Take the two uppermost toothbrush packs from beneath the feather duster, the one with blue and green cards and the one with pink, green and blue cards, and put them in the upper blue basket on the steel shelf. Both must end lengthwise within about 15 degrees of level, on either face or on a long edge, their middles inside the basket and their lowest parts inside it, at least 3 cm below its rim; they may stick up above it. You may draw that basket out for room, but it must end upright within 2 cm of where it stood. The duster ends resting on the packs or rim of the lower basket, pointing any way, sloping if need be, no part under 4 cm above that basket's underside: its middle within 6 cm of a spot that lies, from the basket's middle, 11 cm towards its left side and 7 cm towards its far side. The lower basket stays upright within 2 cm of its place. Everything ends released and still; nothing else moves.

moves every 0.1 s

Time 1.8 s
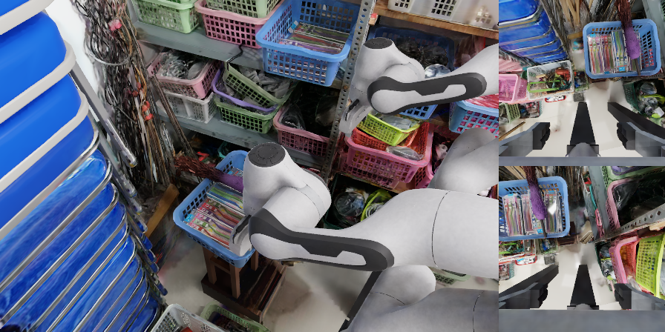C549 R589702465501600497563502578079e679614396 L512698366499600500561501579078e604614295

L501506509500499500462
L502511518500499500462
L505524537500497500477
L508536553500495498500
L511550570499494497512
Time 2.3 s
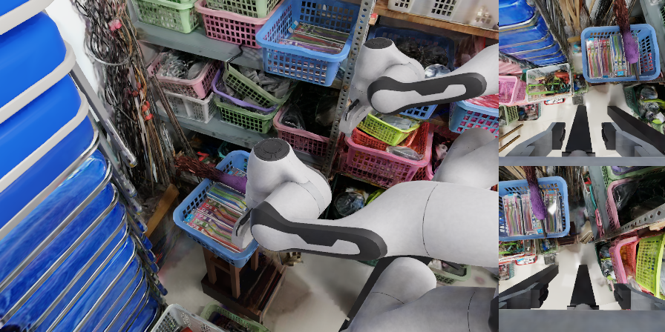C549 R589702465501600497563502578078e679614396 L513701374496600501559502581042e600612299

L512558580499493496500
L511561586499493495500
L510561589499492494500
L508561590499492494500
L507561590499492494500
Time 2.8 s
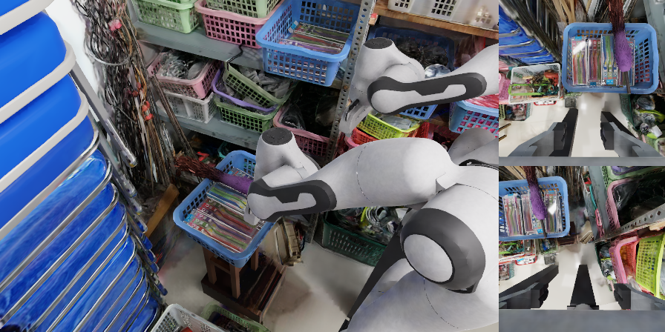C549 R589702465501600497563502578078e679614396 L518720402497600500552501585039e580608321

L507562588499492495500
L506563586499493497500
L506566583499493498500
L506570581499494498500
L505574575499495498500
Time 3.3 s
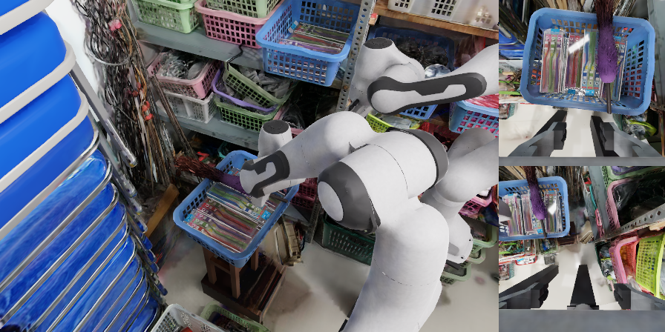C549 R589702465501600497563502578078e679614396 L522741431500600501545500589039e558616346

L504578569498496498500
L501572556498497499500
L499566545
L497545529
L496526517
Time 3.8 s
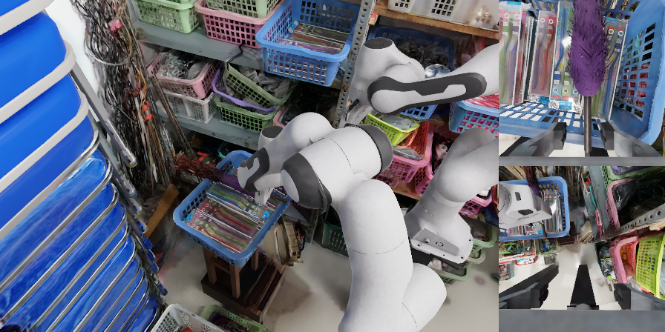C549 R589702465501600497563502578078e679614396 L524763448503600499542500591039e547632366

L495510509
L496502504
L497500502
hold
hold
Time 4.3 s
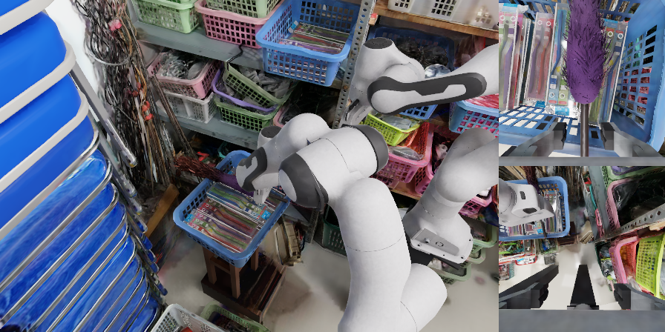C549 R589702465501600497563502578078e679614396 L523764450501600499542500591039e546634368

L501502499
hold
hold
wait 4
L501511500
L501521501500501500500
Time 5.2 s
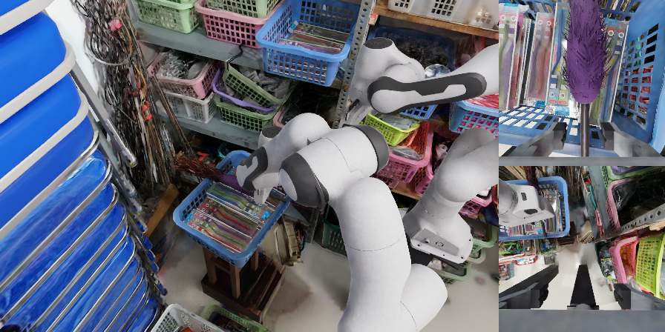C549 R589702465501600497563502578078e679614396 L523765449501600499542501591039e546635369

L501528502
L500531505
L500524507
L499514508
L498506508
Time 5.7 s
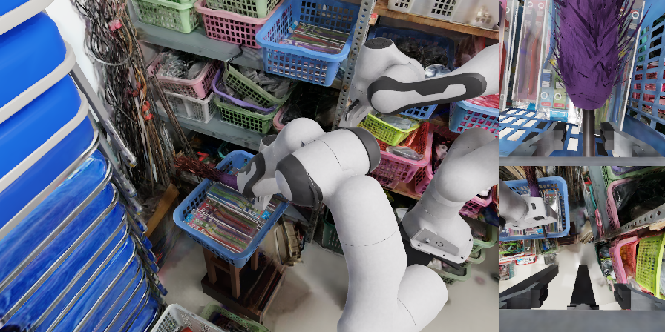C549 R589702465501600497563502578078e679614396 L524774448501600497543502590039e545639372

L498500507
L498498506
L498498505
L499499504
L499500502
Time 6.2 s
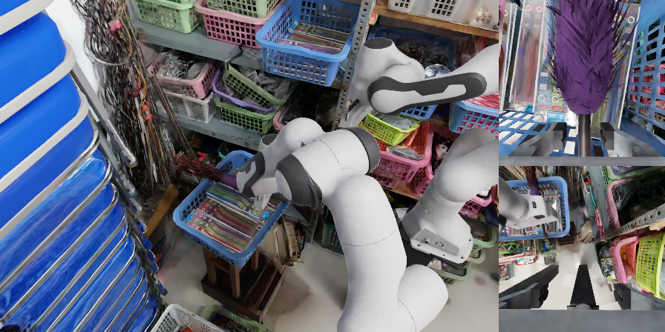C549 R589702465501600497563502578078e679614396 L523774450501600499543501590039e545640372

L500500501501501500461
L500501500500501500461
L500501500500501500476
L500501499500501500493
L500501499500501500495
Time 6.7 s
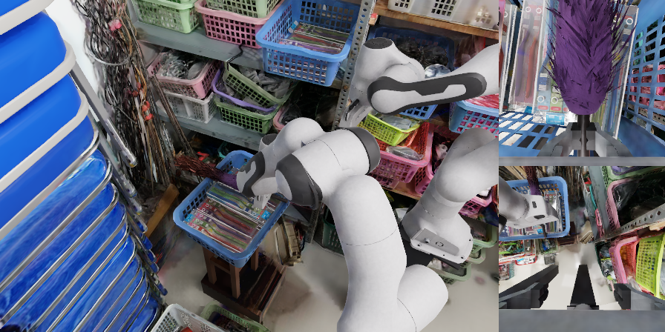C549 R589702465501600497563502578078e679614396 L523774450500600499543501590005e545639372

L500501500500501500495
L500501500500500500495
L499487498501501501495
L498474497502501503495
L489462481503503505495
L480452463503504506495
L470457440502506505495
L464466422501508503495
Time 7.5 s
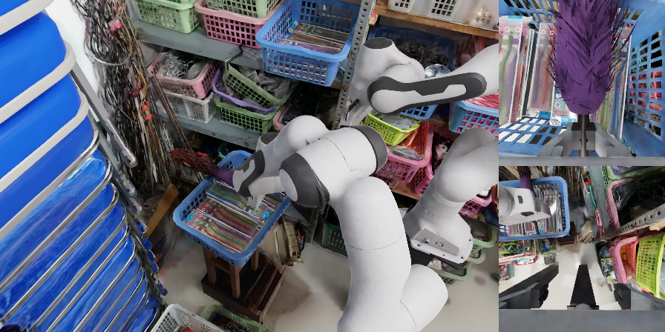C549 R589702465501600497563502578078e679614396 L516766445495600502547500588005e545634367

L461477412500509501495
L460485409500509500495
L462489411500509499495
L464491414500510499495
L472504428500509499495
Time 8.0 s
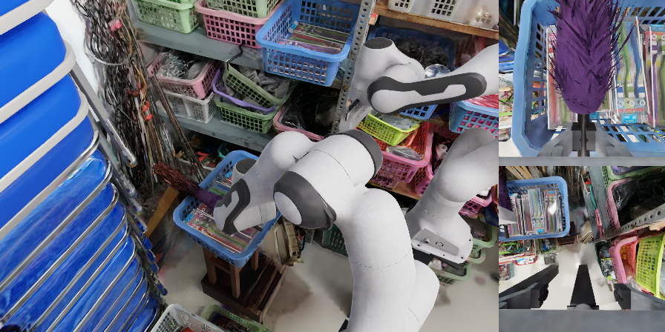C549 R589702465501600497563502578078e679614396 L499765415495600502556501583005e540627354

L480517441501507499495
L492524463501505500495
L500529480501503500495
L504522493
L505514499
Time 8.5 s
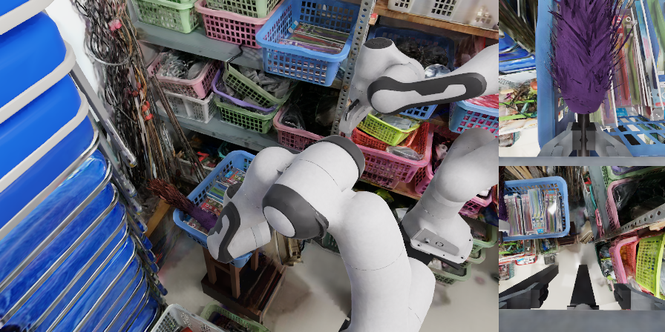C549 R589702465501600497563502578078e679614396 L495773403496600503559500581005e534629351

L503505501
hold
hold
hold
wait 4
R492505501501500501500 L499499499500501500521
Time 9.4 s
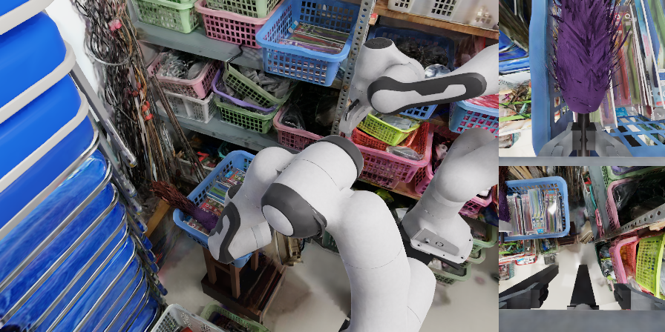C549 R589702465501600497563502578078e678613397 L495774403495600503560500580006e534630352

R483511503502500501500 L499499499500501500521
R466523505504499502500 L499499499500500500520
R451536506505499502500
R434550507506499502500 L500484498
R423559508507499501500 L500469497
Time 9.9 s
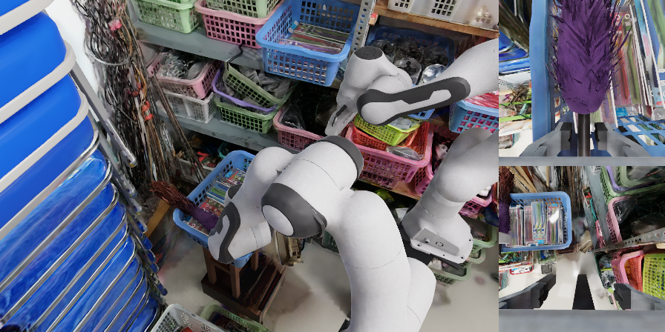C549 R576708467494600506561499579078e669610403 L495773403495600503560500580026e535629351

R415563511507499501500 L501443490
R411564514507499501500 L503420480
R409565516507499502500 L505409458
R410565518508499502500 L509406437
R411564519508499503500 L512415417
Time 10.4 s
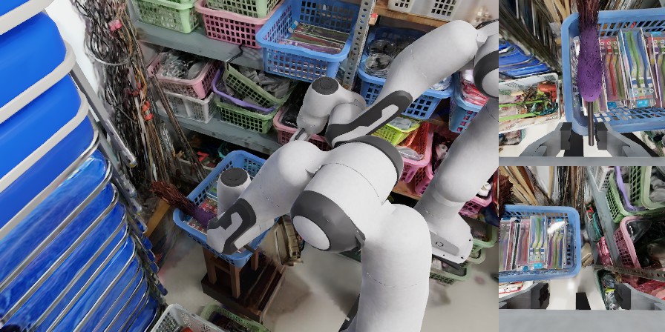C549 R546728470489597519560491580078e637609423 L491749397495600504561499579026e548616338

R411563520508499504500 L515426407
R412564519507499504500 L516439413
R412565518508499504500 L517449422
R414569517508499503500 L516463443
R416573516508499503500 L515474459
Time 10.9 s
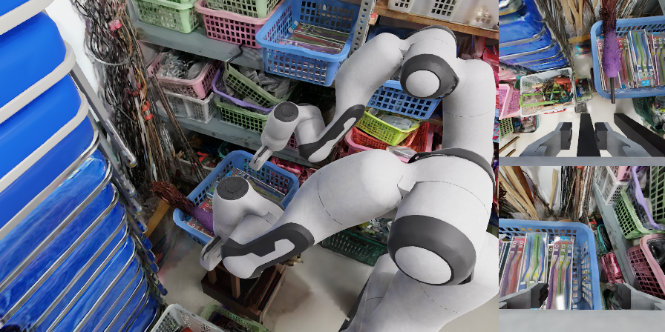C549 R517748475483595528559487579078e608625439 L492728371494600502561502579026e574607322

R422577516507499502500 L514486476
R427580516506499502500 L512495486
R439574516505499502500 L511499492
R448567515504499502500 L510501493501499497500
R465546512504499502500 L510500494501499497500
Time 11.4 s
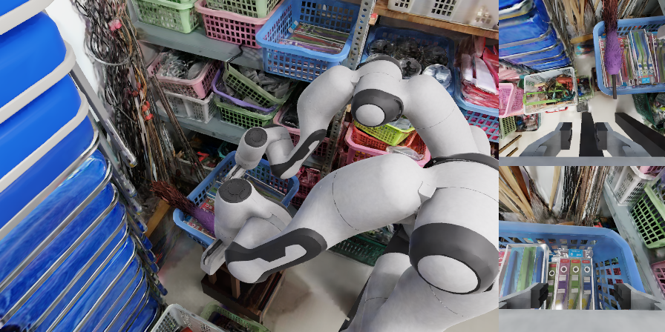C549 R496773478482593532559484579078e587648442 L493726368494600502561502579026e579607320

R478527509503500502500 L509500494501499497500
R487511506503500502500 L508499494
R493502504 L506498495
R495499502 L504497497
R497501501 L503497499
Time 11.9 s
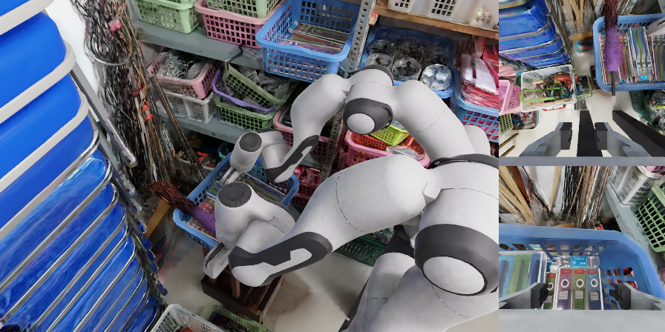C549 R492777480481592533559484579078e584655443 L495726366496600503560500580026e581607319

R499502500 L501498500
R499503500
R500503501
R500503501 L499502501
R500503501 L499502501
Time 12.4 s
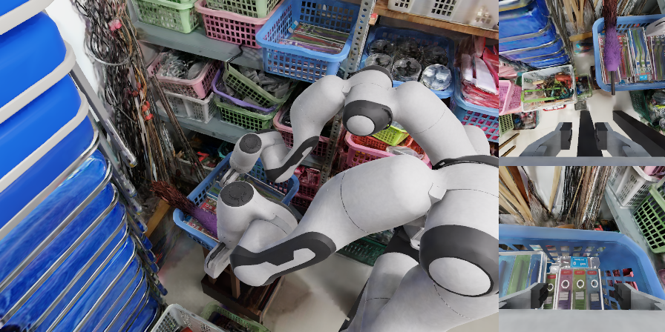C549 R492777480481592534559483579078e583655442 L495725366496600503560500580026e582607319

R500502501 L499502501
L499502501
L499502501
L499502501
L499502501
L499502501
L499502501
L499502501
L499502501
L499502501
L499502501
L499501501
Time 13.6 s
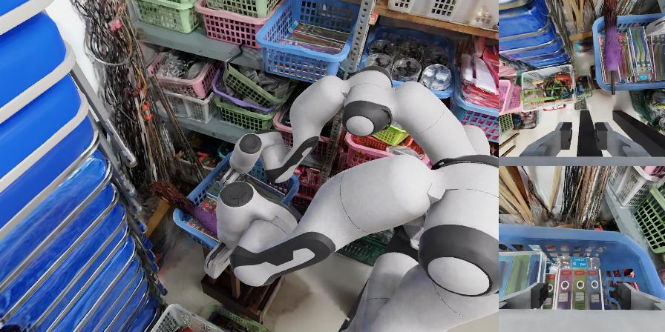C549 R492778480480592534559483579078e583655442 L496726366496600503560500580026e582607319

L498500501
L498500501
L498499501
L498499501
R501511500500499499500 L498499501
R501521500499497499500 L498499501
R501520500 L498499501
R499515501
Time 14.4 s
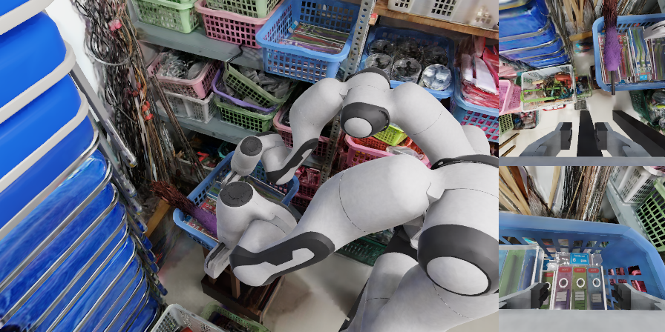C549 R493782480481592534558483579078e582657443 L495726366496600503560500580026e582607319

R497508502
R497502501
R497500500
R497499499
R505499499
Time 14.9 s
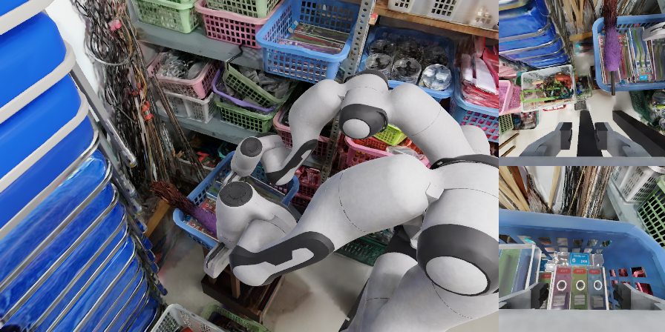C549 R493783481481592533558483580078e582659443 L495726366496600503560500580026e582607319

R512500498
R523500491
R533500484
R541498477
R546494471
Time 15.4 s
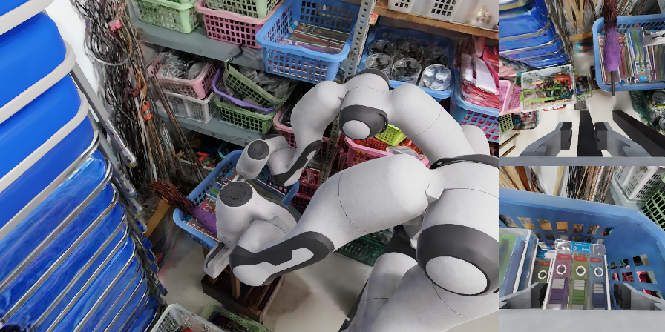C549 R498786478478592532555485582078e582658441 L495726366496600503560500580026e582607319

R549491468501503499500
R550488467501503499500
R548488469501503499500
R546489472501504499500
R538490478501504499500
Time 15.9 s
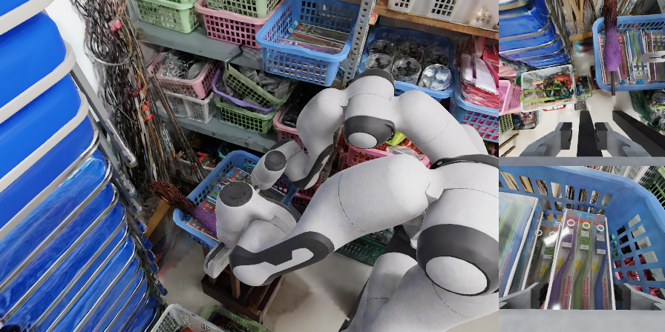C549 R511786468479592533555484582078e581652430 L495726366496600503560500580026e582607319

R532491483501504499500
R523493490500503500500
R516494495500503500500
R512497498500503500500
R509500499500503500500
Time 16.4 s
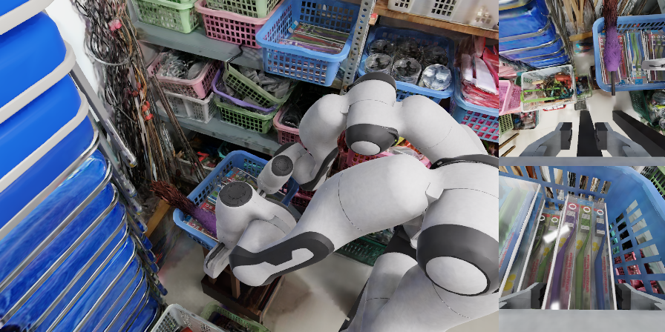C549 R516787464480592533555483582078e581651425 L495726366496600503560500580026e582607319

R508499499500503500500
R507499500500503501500
R507499500500503500500
R507499500501503500500
R507498500501503500500
R507498500501503500500
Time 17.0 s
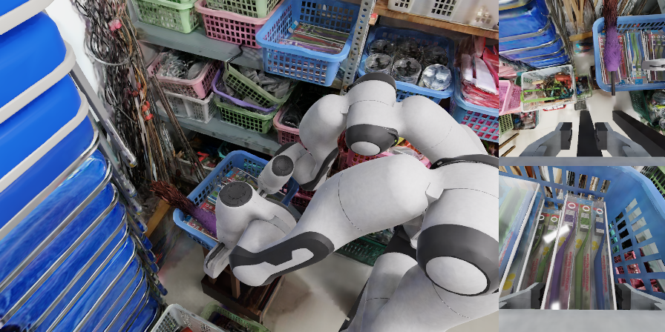C549 R516787464480592533556483581078e581651425 L495726366496600503560500580026e582607319

R506499500
R505499499
R503499500
R502499500
hold
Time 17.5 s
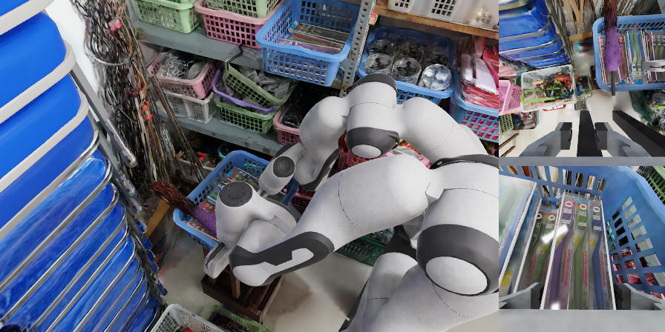C549 R518787464480592534557483580078e581651423 L495726366496600503560500580026e582607319

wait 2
R501499500500500500472
R501499500500500500472
R500499500500500500477
R500499500500500500477
R500499500500500500477
R500484500
R499469500
R499443500
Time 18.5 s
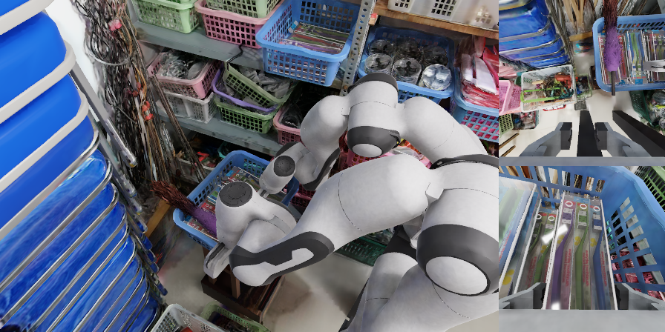C549 R518785464480592534557483580074e583648423 L495726366496600503560500580026e582607319

R498420501500501500490
R500401502500504500490
R503390502500508500490
R507388501500515499490
R510391499500520499490
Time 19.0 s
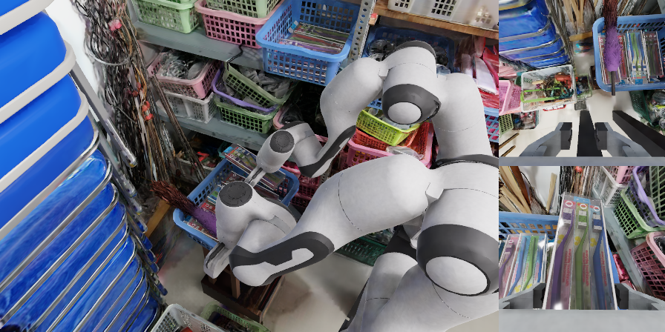C549 R516754466483591539566481573074e600628427 L495726366496600503560500580026e582607319

R511395498501525498490
R510399498501528498490
R509401499501530499490
R506402499501532500490
R502402498501533501490
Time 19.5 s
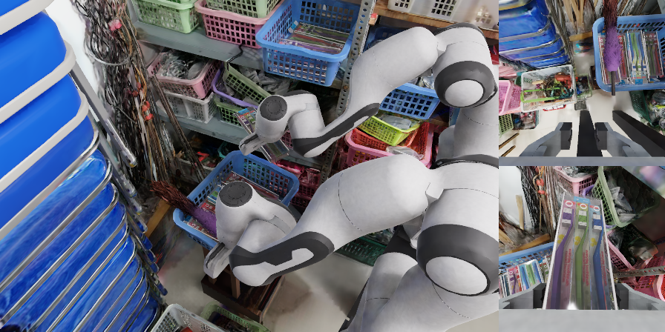C549 R520717469500588547587477544074e620614423 L495726366496600503560500580026e582607319

R500403497501533501490
R498403497501533500490
R498404497500533500490
R501407503500533500490
R505409510499532501490
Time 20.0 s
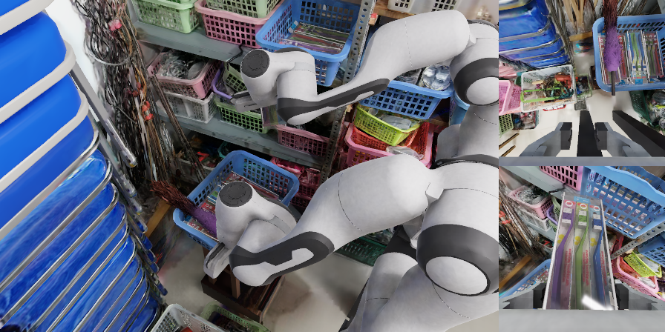C549 R522681472520585549597476502074e627611421 L495726366496600503560500580026e582607319

R513419524498530501490
R520428537497528501490
R528448554495523501490
R533464564494518502490
R537482570493513502490
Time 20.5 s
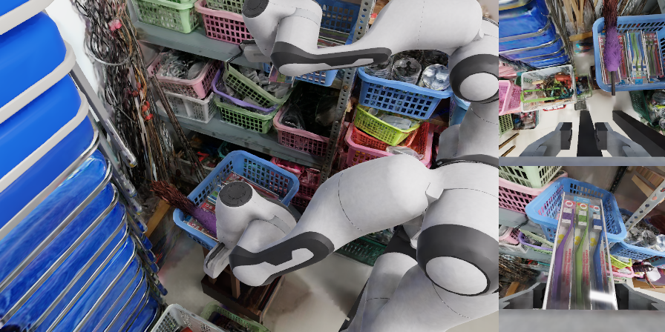C549 R534657490534584543593478470074e628611424 L495726366496600503560500580026e582607319

R539493571492508501490
R540498570492505501490
R539500570492502502490
R538501570492502503490
R537502571492501503490
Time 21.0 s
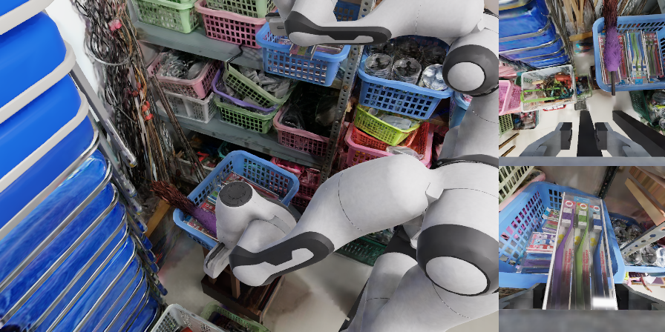C549 R553656520538585537589477461074e630611430 L495726366496600503560500580026e582607319

R536505571492501503490
R534507572492501503490
R524523560492501504490
R515538549491501504490
R501550528491500504490
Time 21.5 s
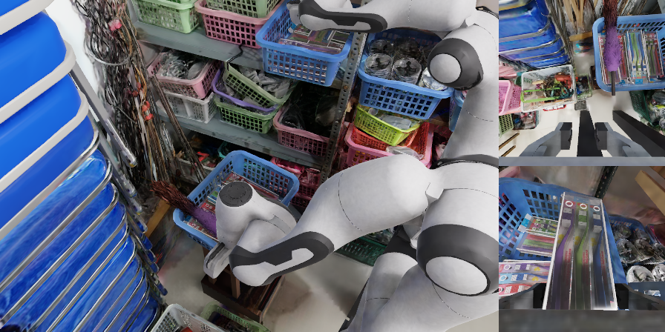C549 R569663544538587531588477458074e628613436 L495726366496600503560500580026e582607319

R492556512491499504490
R487548501493498504490
R487538496494498504490
R490527495495498504490
R491521495496499505490
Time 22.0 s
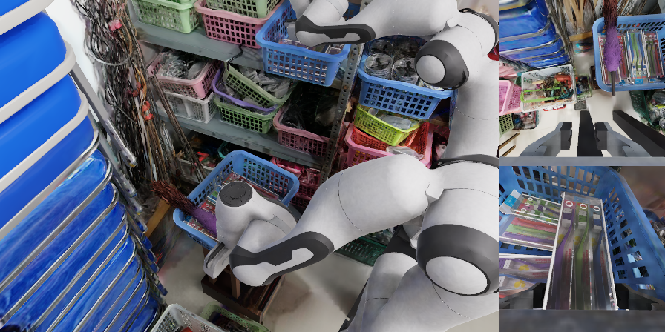C549 R569680546539588527588474459074e624616440 L495726366496600503560500580026e582607319

R491513495497499505490
R491507496497500505490
R491503496497500504490
R491500496497500504490
R491500497497500504490
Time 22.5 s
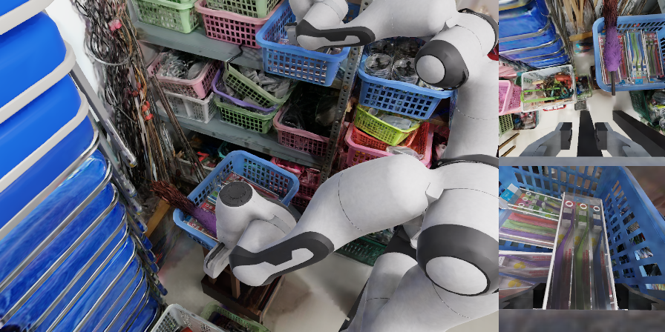C549 R569682545538588527588475459074e624616440 L495726366496600503560500580026e582607319

R491500497497500504490
R492499498497500504490
R494498500498499503490
R497498502
R500498502
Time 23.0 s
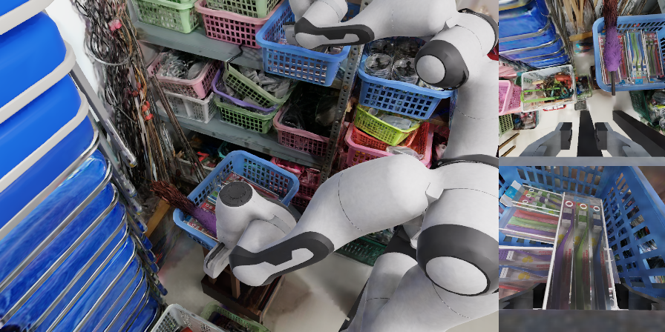C549 R566682544535590525588477459074e624616440 L495726366496600503560500580026e582607319

R501499502
hold
hold
hold
hold
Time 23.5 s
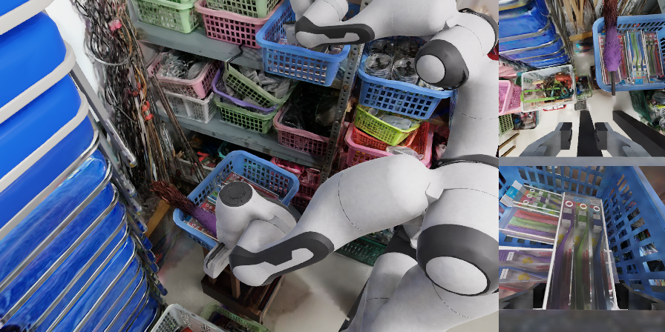C549 R567682545534591525589477461074e624616440 L495726366496600503560500580026e582607319

hold
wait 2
R500501500500500499514
R500501500500500499505
R500501500500500499505
hold
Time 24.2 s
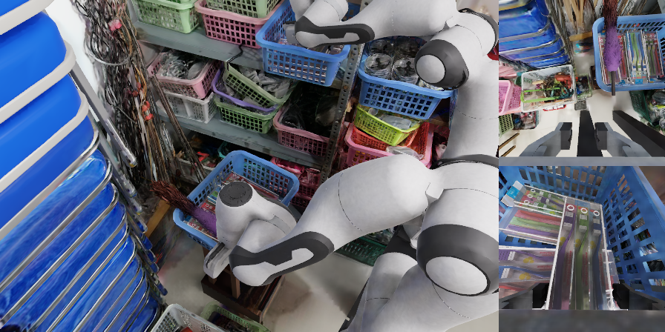C549 R567682545534591525589477461075e624616440 L495726366496600503560500580026e582607319

hold
hold
R496489496
R491476493
R481454486
R473437480
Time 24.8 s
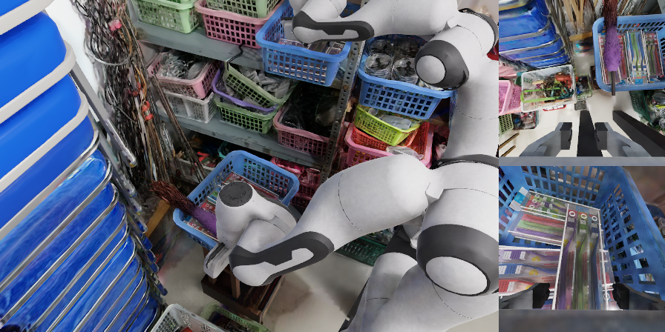C549 R564675543535590525589476461075e624616439 L495726366496600503560500580026e582607319

R460434466500496502500
R450438455501492504500
R443459443501487506500
R441476435500484507500
R443492429500482507500
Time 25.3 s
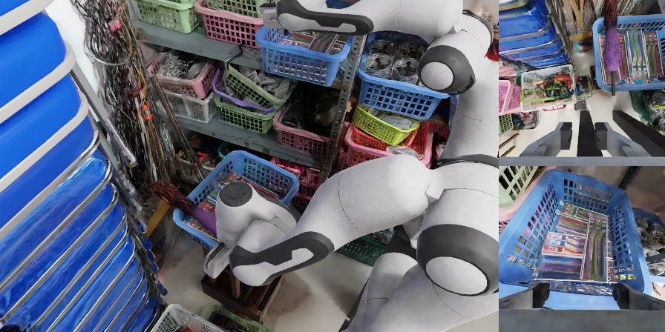C549 R543658526527591531595481473075e622615435 L495726366496600503560500580026e582607319

R445502428499480508500
R451516428499478509500
R457528428499476510500
R468543430498475510500
R477555432497474509500
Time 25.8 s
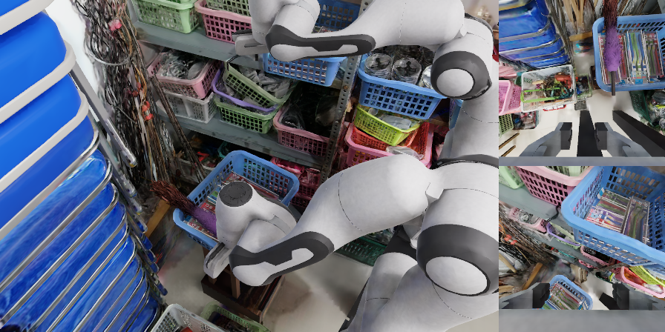C549 R519666501508593536600491503075e623614429 L495726366496600503560500580026e582607319

R489566437496474508500
R497573442496474508500
R502577445495475508500
R504578446495475507500
R505577445495475507500
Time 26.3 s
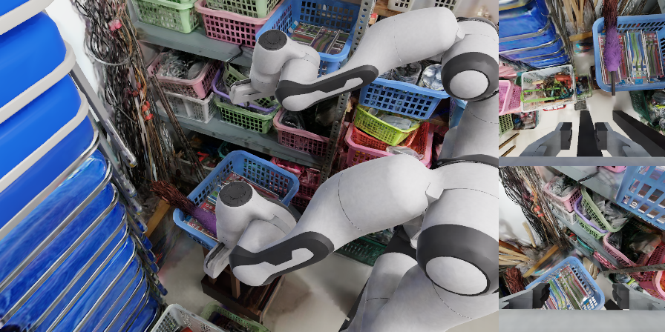C549 R513695482489594531594500535075e625612426 L495726366496600503560500580026e582607319

R503576445495475507500
R501576445496475507500
R497578447496475507500
R495581448496475506500
R493583448496475506500
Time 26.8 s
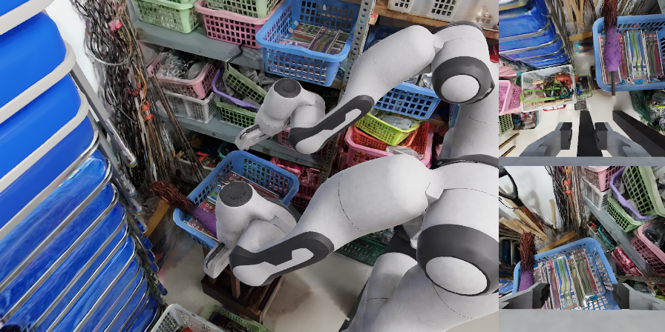C549 R511723464473594520577509563075e618616426 L495726366496600503560500580026e582607319

R492584451496476506500
R491585453496477506500
R491586459497481505500
R491587464497484504500
R491584470498489503500
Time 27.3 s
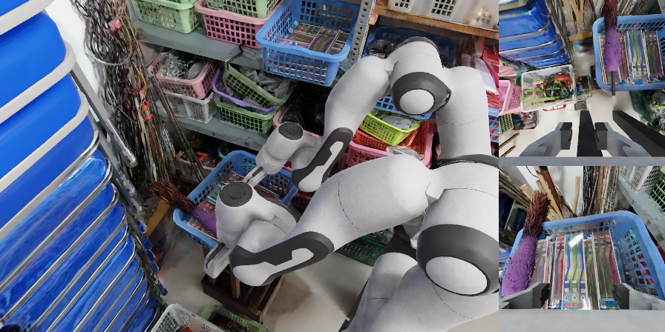C549 R509755448464593508559516580075e600628430 L495726366496600503560500580026e582607319

R489581474499492503500
R488565480500495503500
R488551484501496503500
R490529490501498502500
R492511494
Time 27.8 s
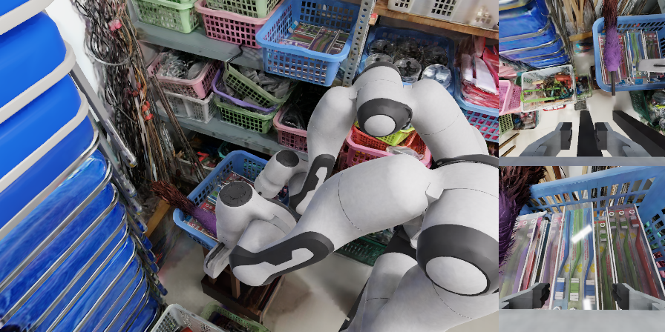C549 R507779443463593505554517582075e586645431 L495726366496600503560500580026e582607319

R494498496
R496493497
R498493496
R500494495
R502495496
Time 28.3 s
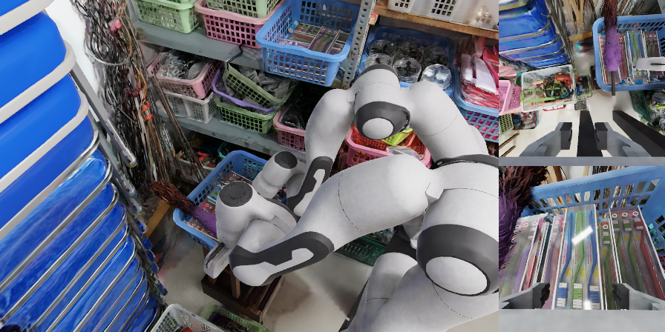C549 R505779442462592505554518583075e585646430 L495726366496600503560500580026e582607319

R503496497
R504496499
R505497500
R505498501
R504499500
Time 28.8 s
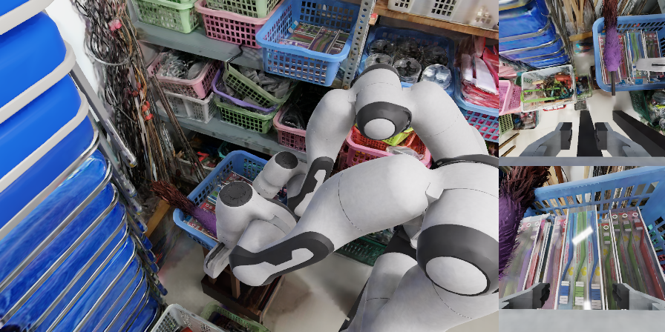C549 R506778442461592506553517583075e585645429 L495726366496600503560500580026e582607319

R502500500
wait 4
R499504500
R499507499
R500510499
R500512498
R499515498
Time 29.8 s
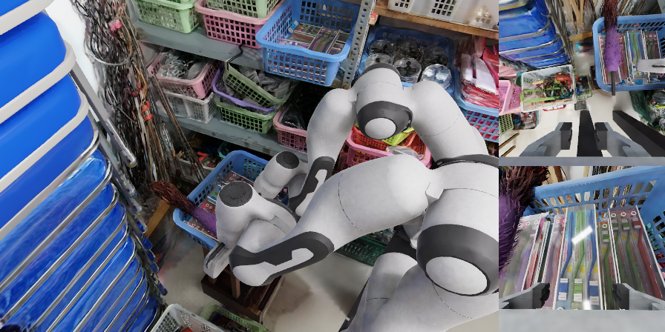C549 R507778442462592506554517583075e585645429 L495726366496600503560500580026e582607319

R499517498
R498518497
R497516498
R496514498
R495511499
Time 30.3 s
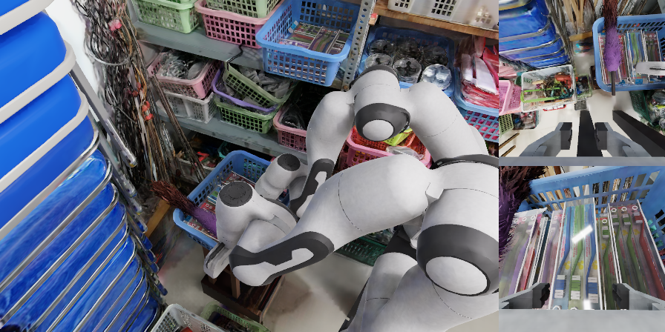C549 R508780441462592505554517583075e584646429 L495726366496600503560500580026e582607319

R494509499
R494509499
R494509499
R492509497
R491507495
R491505494
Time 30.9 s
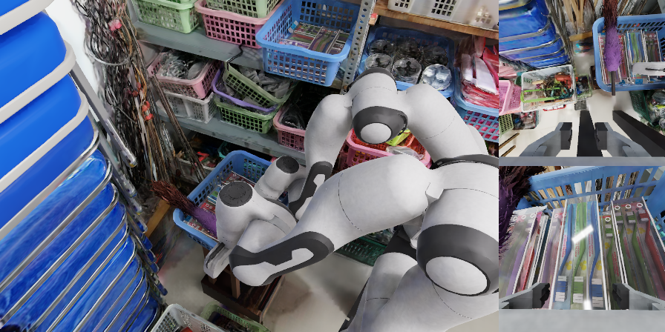C549 R506782440462592505553518583075e583648429 L495726366496600503560500580026e582607319

R491502493
R493500494
R495500497
R497500499
hold
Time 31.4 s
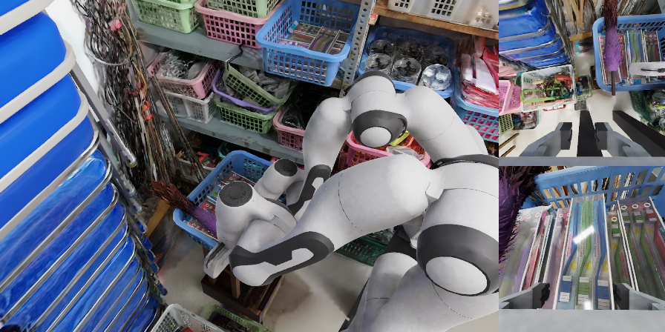C549 R505782438461592505553518583075e582649427 L495726366496600503560500580026e582607319

hold
R499504501
R500507501
R501510501
R501511500
R501511500
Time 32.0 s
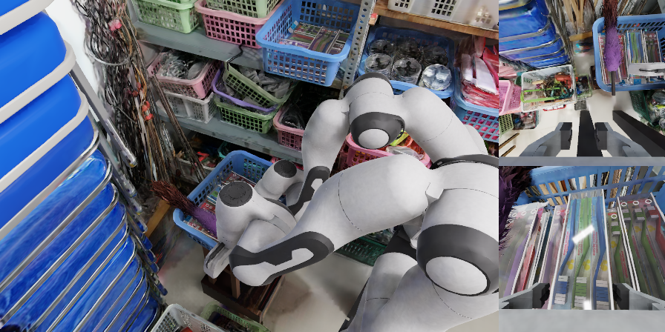C549 R505785438462592505553517583075e581650427 L495726366496600503560500580026e582607319

R500509500
R500506500
R500503500
hold
hold
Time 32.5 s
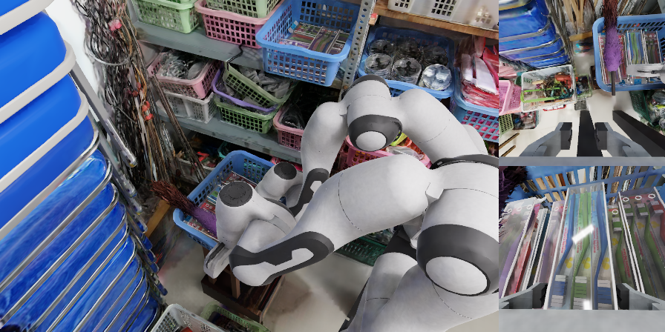C549 R505787438462592505553517583075e581652427 L495726366496600503560500580026e582607319

hold
hold
R500500500500501501475
R500500500500501501475
R500500500500501501477
R500500500499501500477
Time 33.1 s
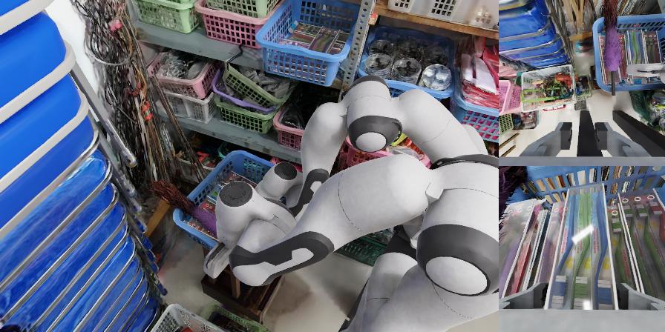C549 R505787439461592506553517583073e580652427 L495726366496600503560500580026e582607319

R500500500499501500477
R502485499
R504470497
R505444497500501500490
R506419497500502500490
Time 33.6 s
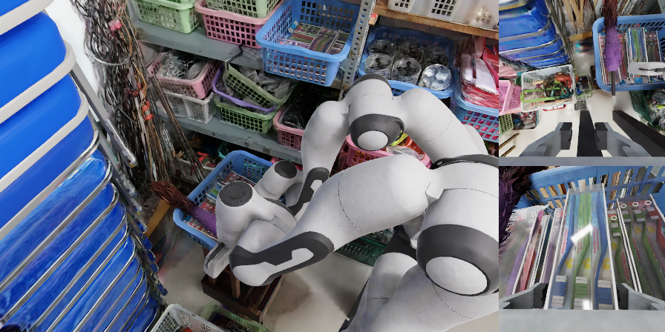C549 R504782439460591506554518582073e583649426 L495726366496600503560500580026e582607319

R509398500500506499490
R513387503500509498490
R517385511501516498490
R520389516501521498490
R522395522502527499490
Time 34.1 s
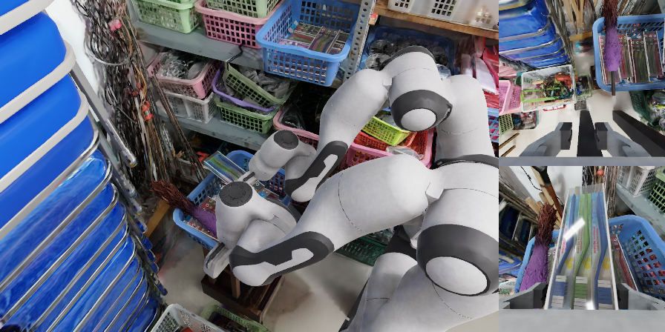C549 R502746444460590515567518572073e600627420 L495726366496600503560500580026e582607319

R521401523501530499490
R520405525501532500490
R519408527501532499490
R517409531502532499490
R515408534503532499490
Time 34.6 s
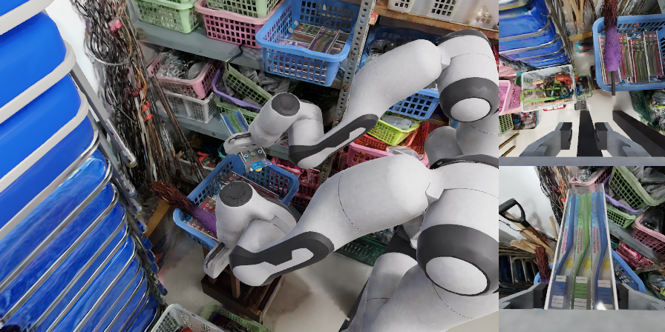C549 R504711454469589532590518539073e620614414 L495726366496600503560500580026e582607319

R513407536504532500490
R513406537504532500490
R515408542505532500490
R516410546505531500490
R521417557506530499490
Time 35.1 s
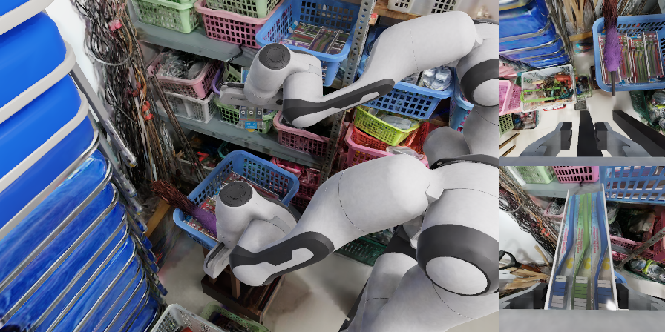C549 R506679466483589543598519500073e630610419 L495726366496600503560500580026e582607319

R524424567506528499490
R531437580505525499490
R536449589504522499490
R540466595502518498490
R542480597501514497490
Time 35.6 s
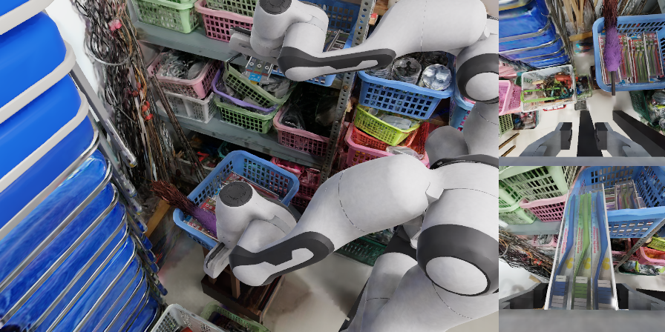C549 R515658492493587548594523473073e630610423 L495726366496600503560500580026e582607319

R542491596500509496490
R541498596499507496490
R539500596499505497490
R539501596500504497490
R539502596500504496490
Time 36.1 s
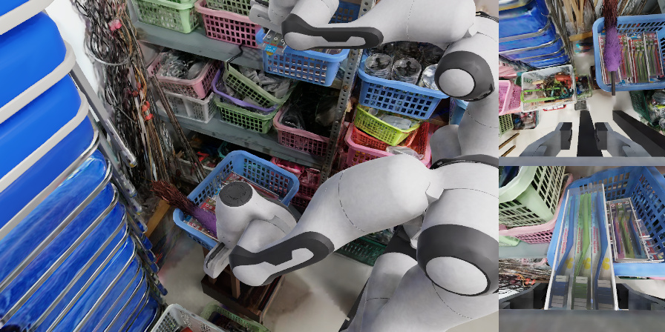C549 R529657525496589546591523465073e626612427 L495726366496600503560500580026e582607319

R539504594500504496490
R533521581498503497490
R527537569497502497490
R517551544496501497490
R510558525496500498490
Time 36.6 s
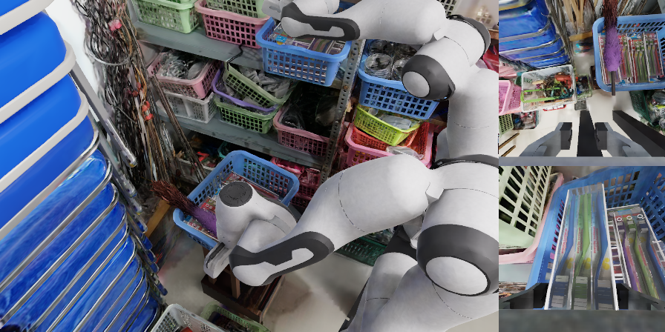C549 R538667549498590543589522460073e615618433 L495726366496600503560500580026e582607319

R506549511497499498490
R506540504497498499490
R509529502498498499490
R512522503
R514514504
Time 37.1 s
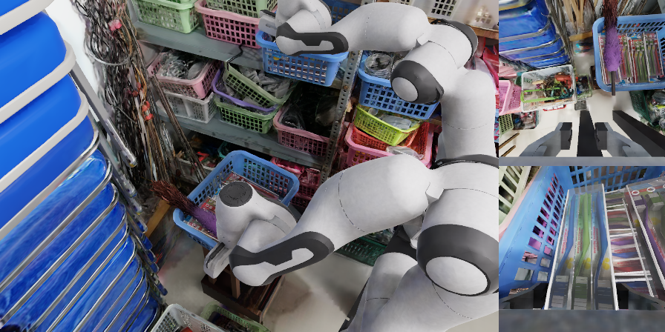C549 R536681549498590543590520461073e611621434 L495726366496600503560500580026e582607319

R514508505
R514504505
R513502505
R513501505
R513501505
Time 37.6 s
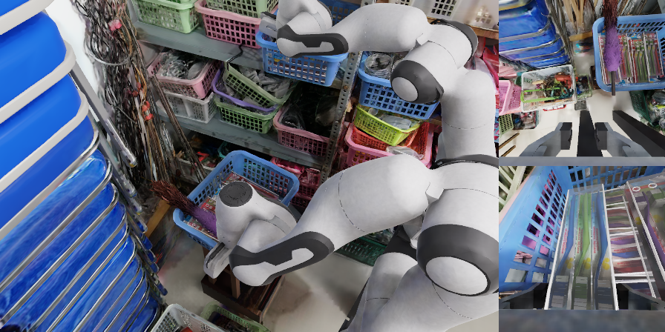C549 R537682550498590543590520461073e611621435 L495726366496600503560500580026e582607319

R512501504
R509501502
R505499499
R501498496
R500497495
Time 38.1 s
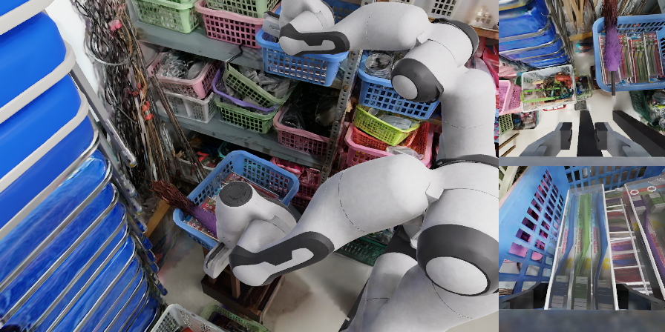C549 R539683551499591542590519461073e612621436 L495726366496600503560500580026e582607319

R500498496
R501499498
hold
hold
hold
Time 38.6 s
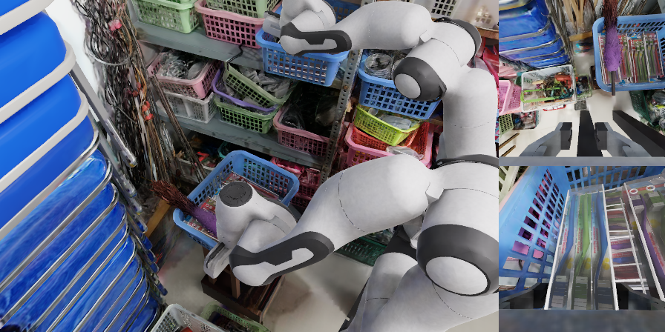C549 R539682551498591541590520461073e613620435 L495726366496600503560500580026e582607319

hold
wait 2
R500500500500501500514
R500499500500501500505
R500499501500501500505
R499499501
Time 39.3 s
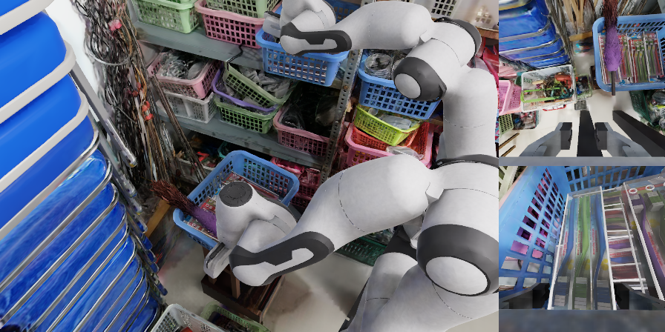C549 R540682550498591541590520461075e613620435 L495726366496600503560500580026e582607319

hold
hold
R500490496
R500480491
R501463482
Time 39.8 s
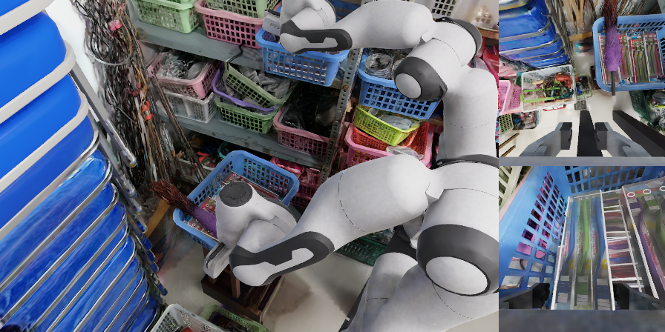C549 R539680550498591540590519461075e614619435 L495726366496600503560500580026e582607319

R501449474500500499500
R503439462499500497500
R504436454498501495500
R504443452497501494500
R504452453497501493500
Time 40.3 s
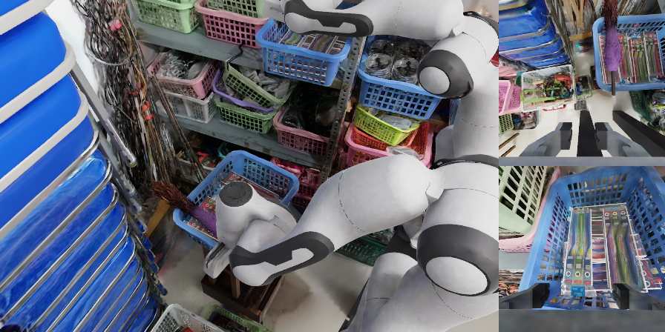C549 R540658535502593536591513461075e622614431 L495726366496600503560500580026e582607319

R503467464498501493500
R502478473500501493500
R500490486501502495500
R499496494502502497500
R500500499503502498500
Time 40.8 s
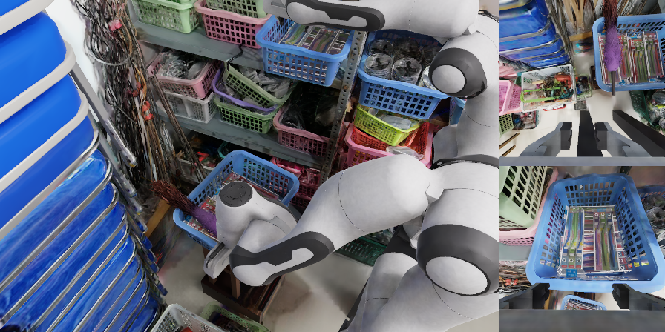C549 R540651526507594533592507461075e626612429 L495726366496600503560500580026e582607319

R500500501503502498500
R500500501503501498500
R500500501503501499500
hold
hold
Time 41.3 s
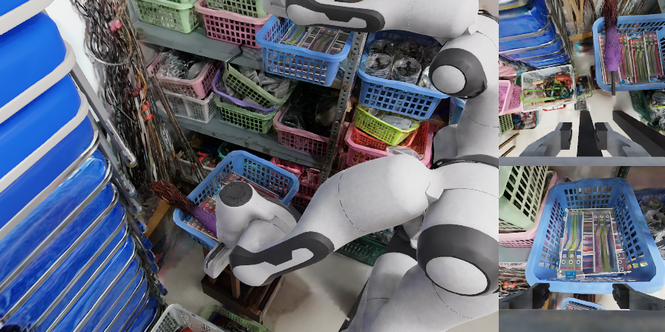C549 R540651527508593535591507460075e626612429 L495726366496600503560500580026e582607319

hold
hold
hold
hold
hold
hold
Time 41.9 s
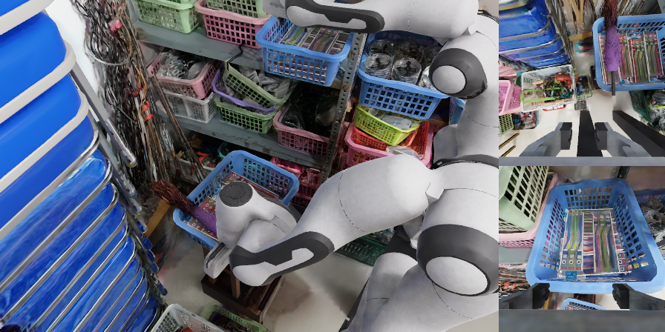C549 R540651527508593536591507460075e626612429 L495726366496600503560500580026e582607319

hold
hold
hold
hold
hold
hold
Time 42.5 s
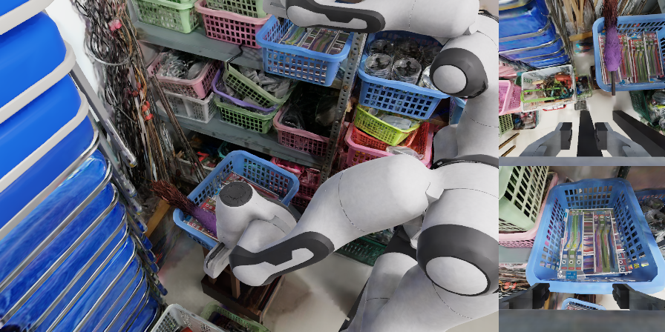C549 R540651527508593536591508460075e626612429 L495726366496600503560500580026e582607319

hold
hold
hold
hold
hold
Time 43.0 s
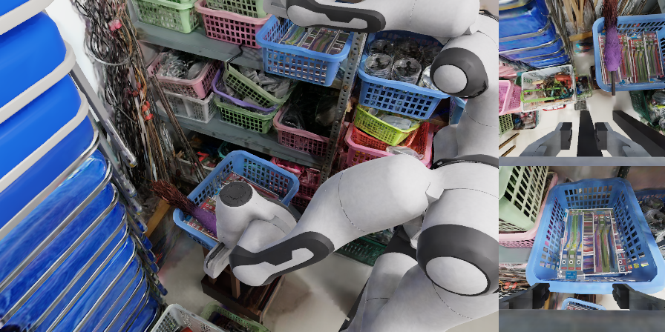C549 R540651527508593536591508460075e626612429 L495726366496600503560500580026e582607319

done
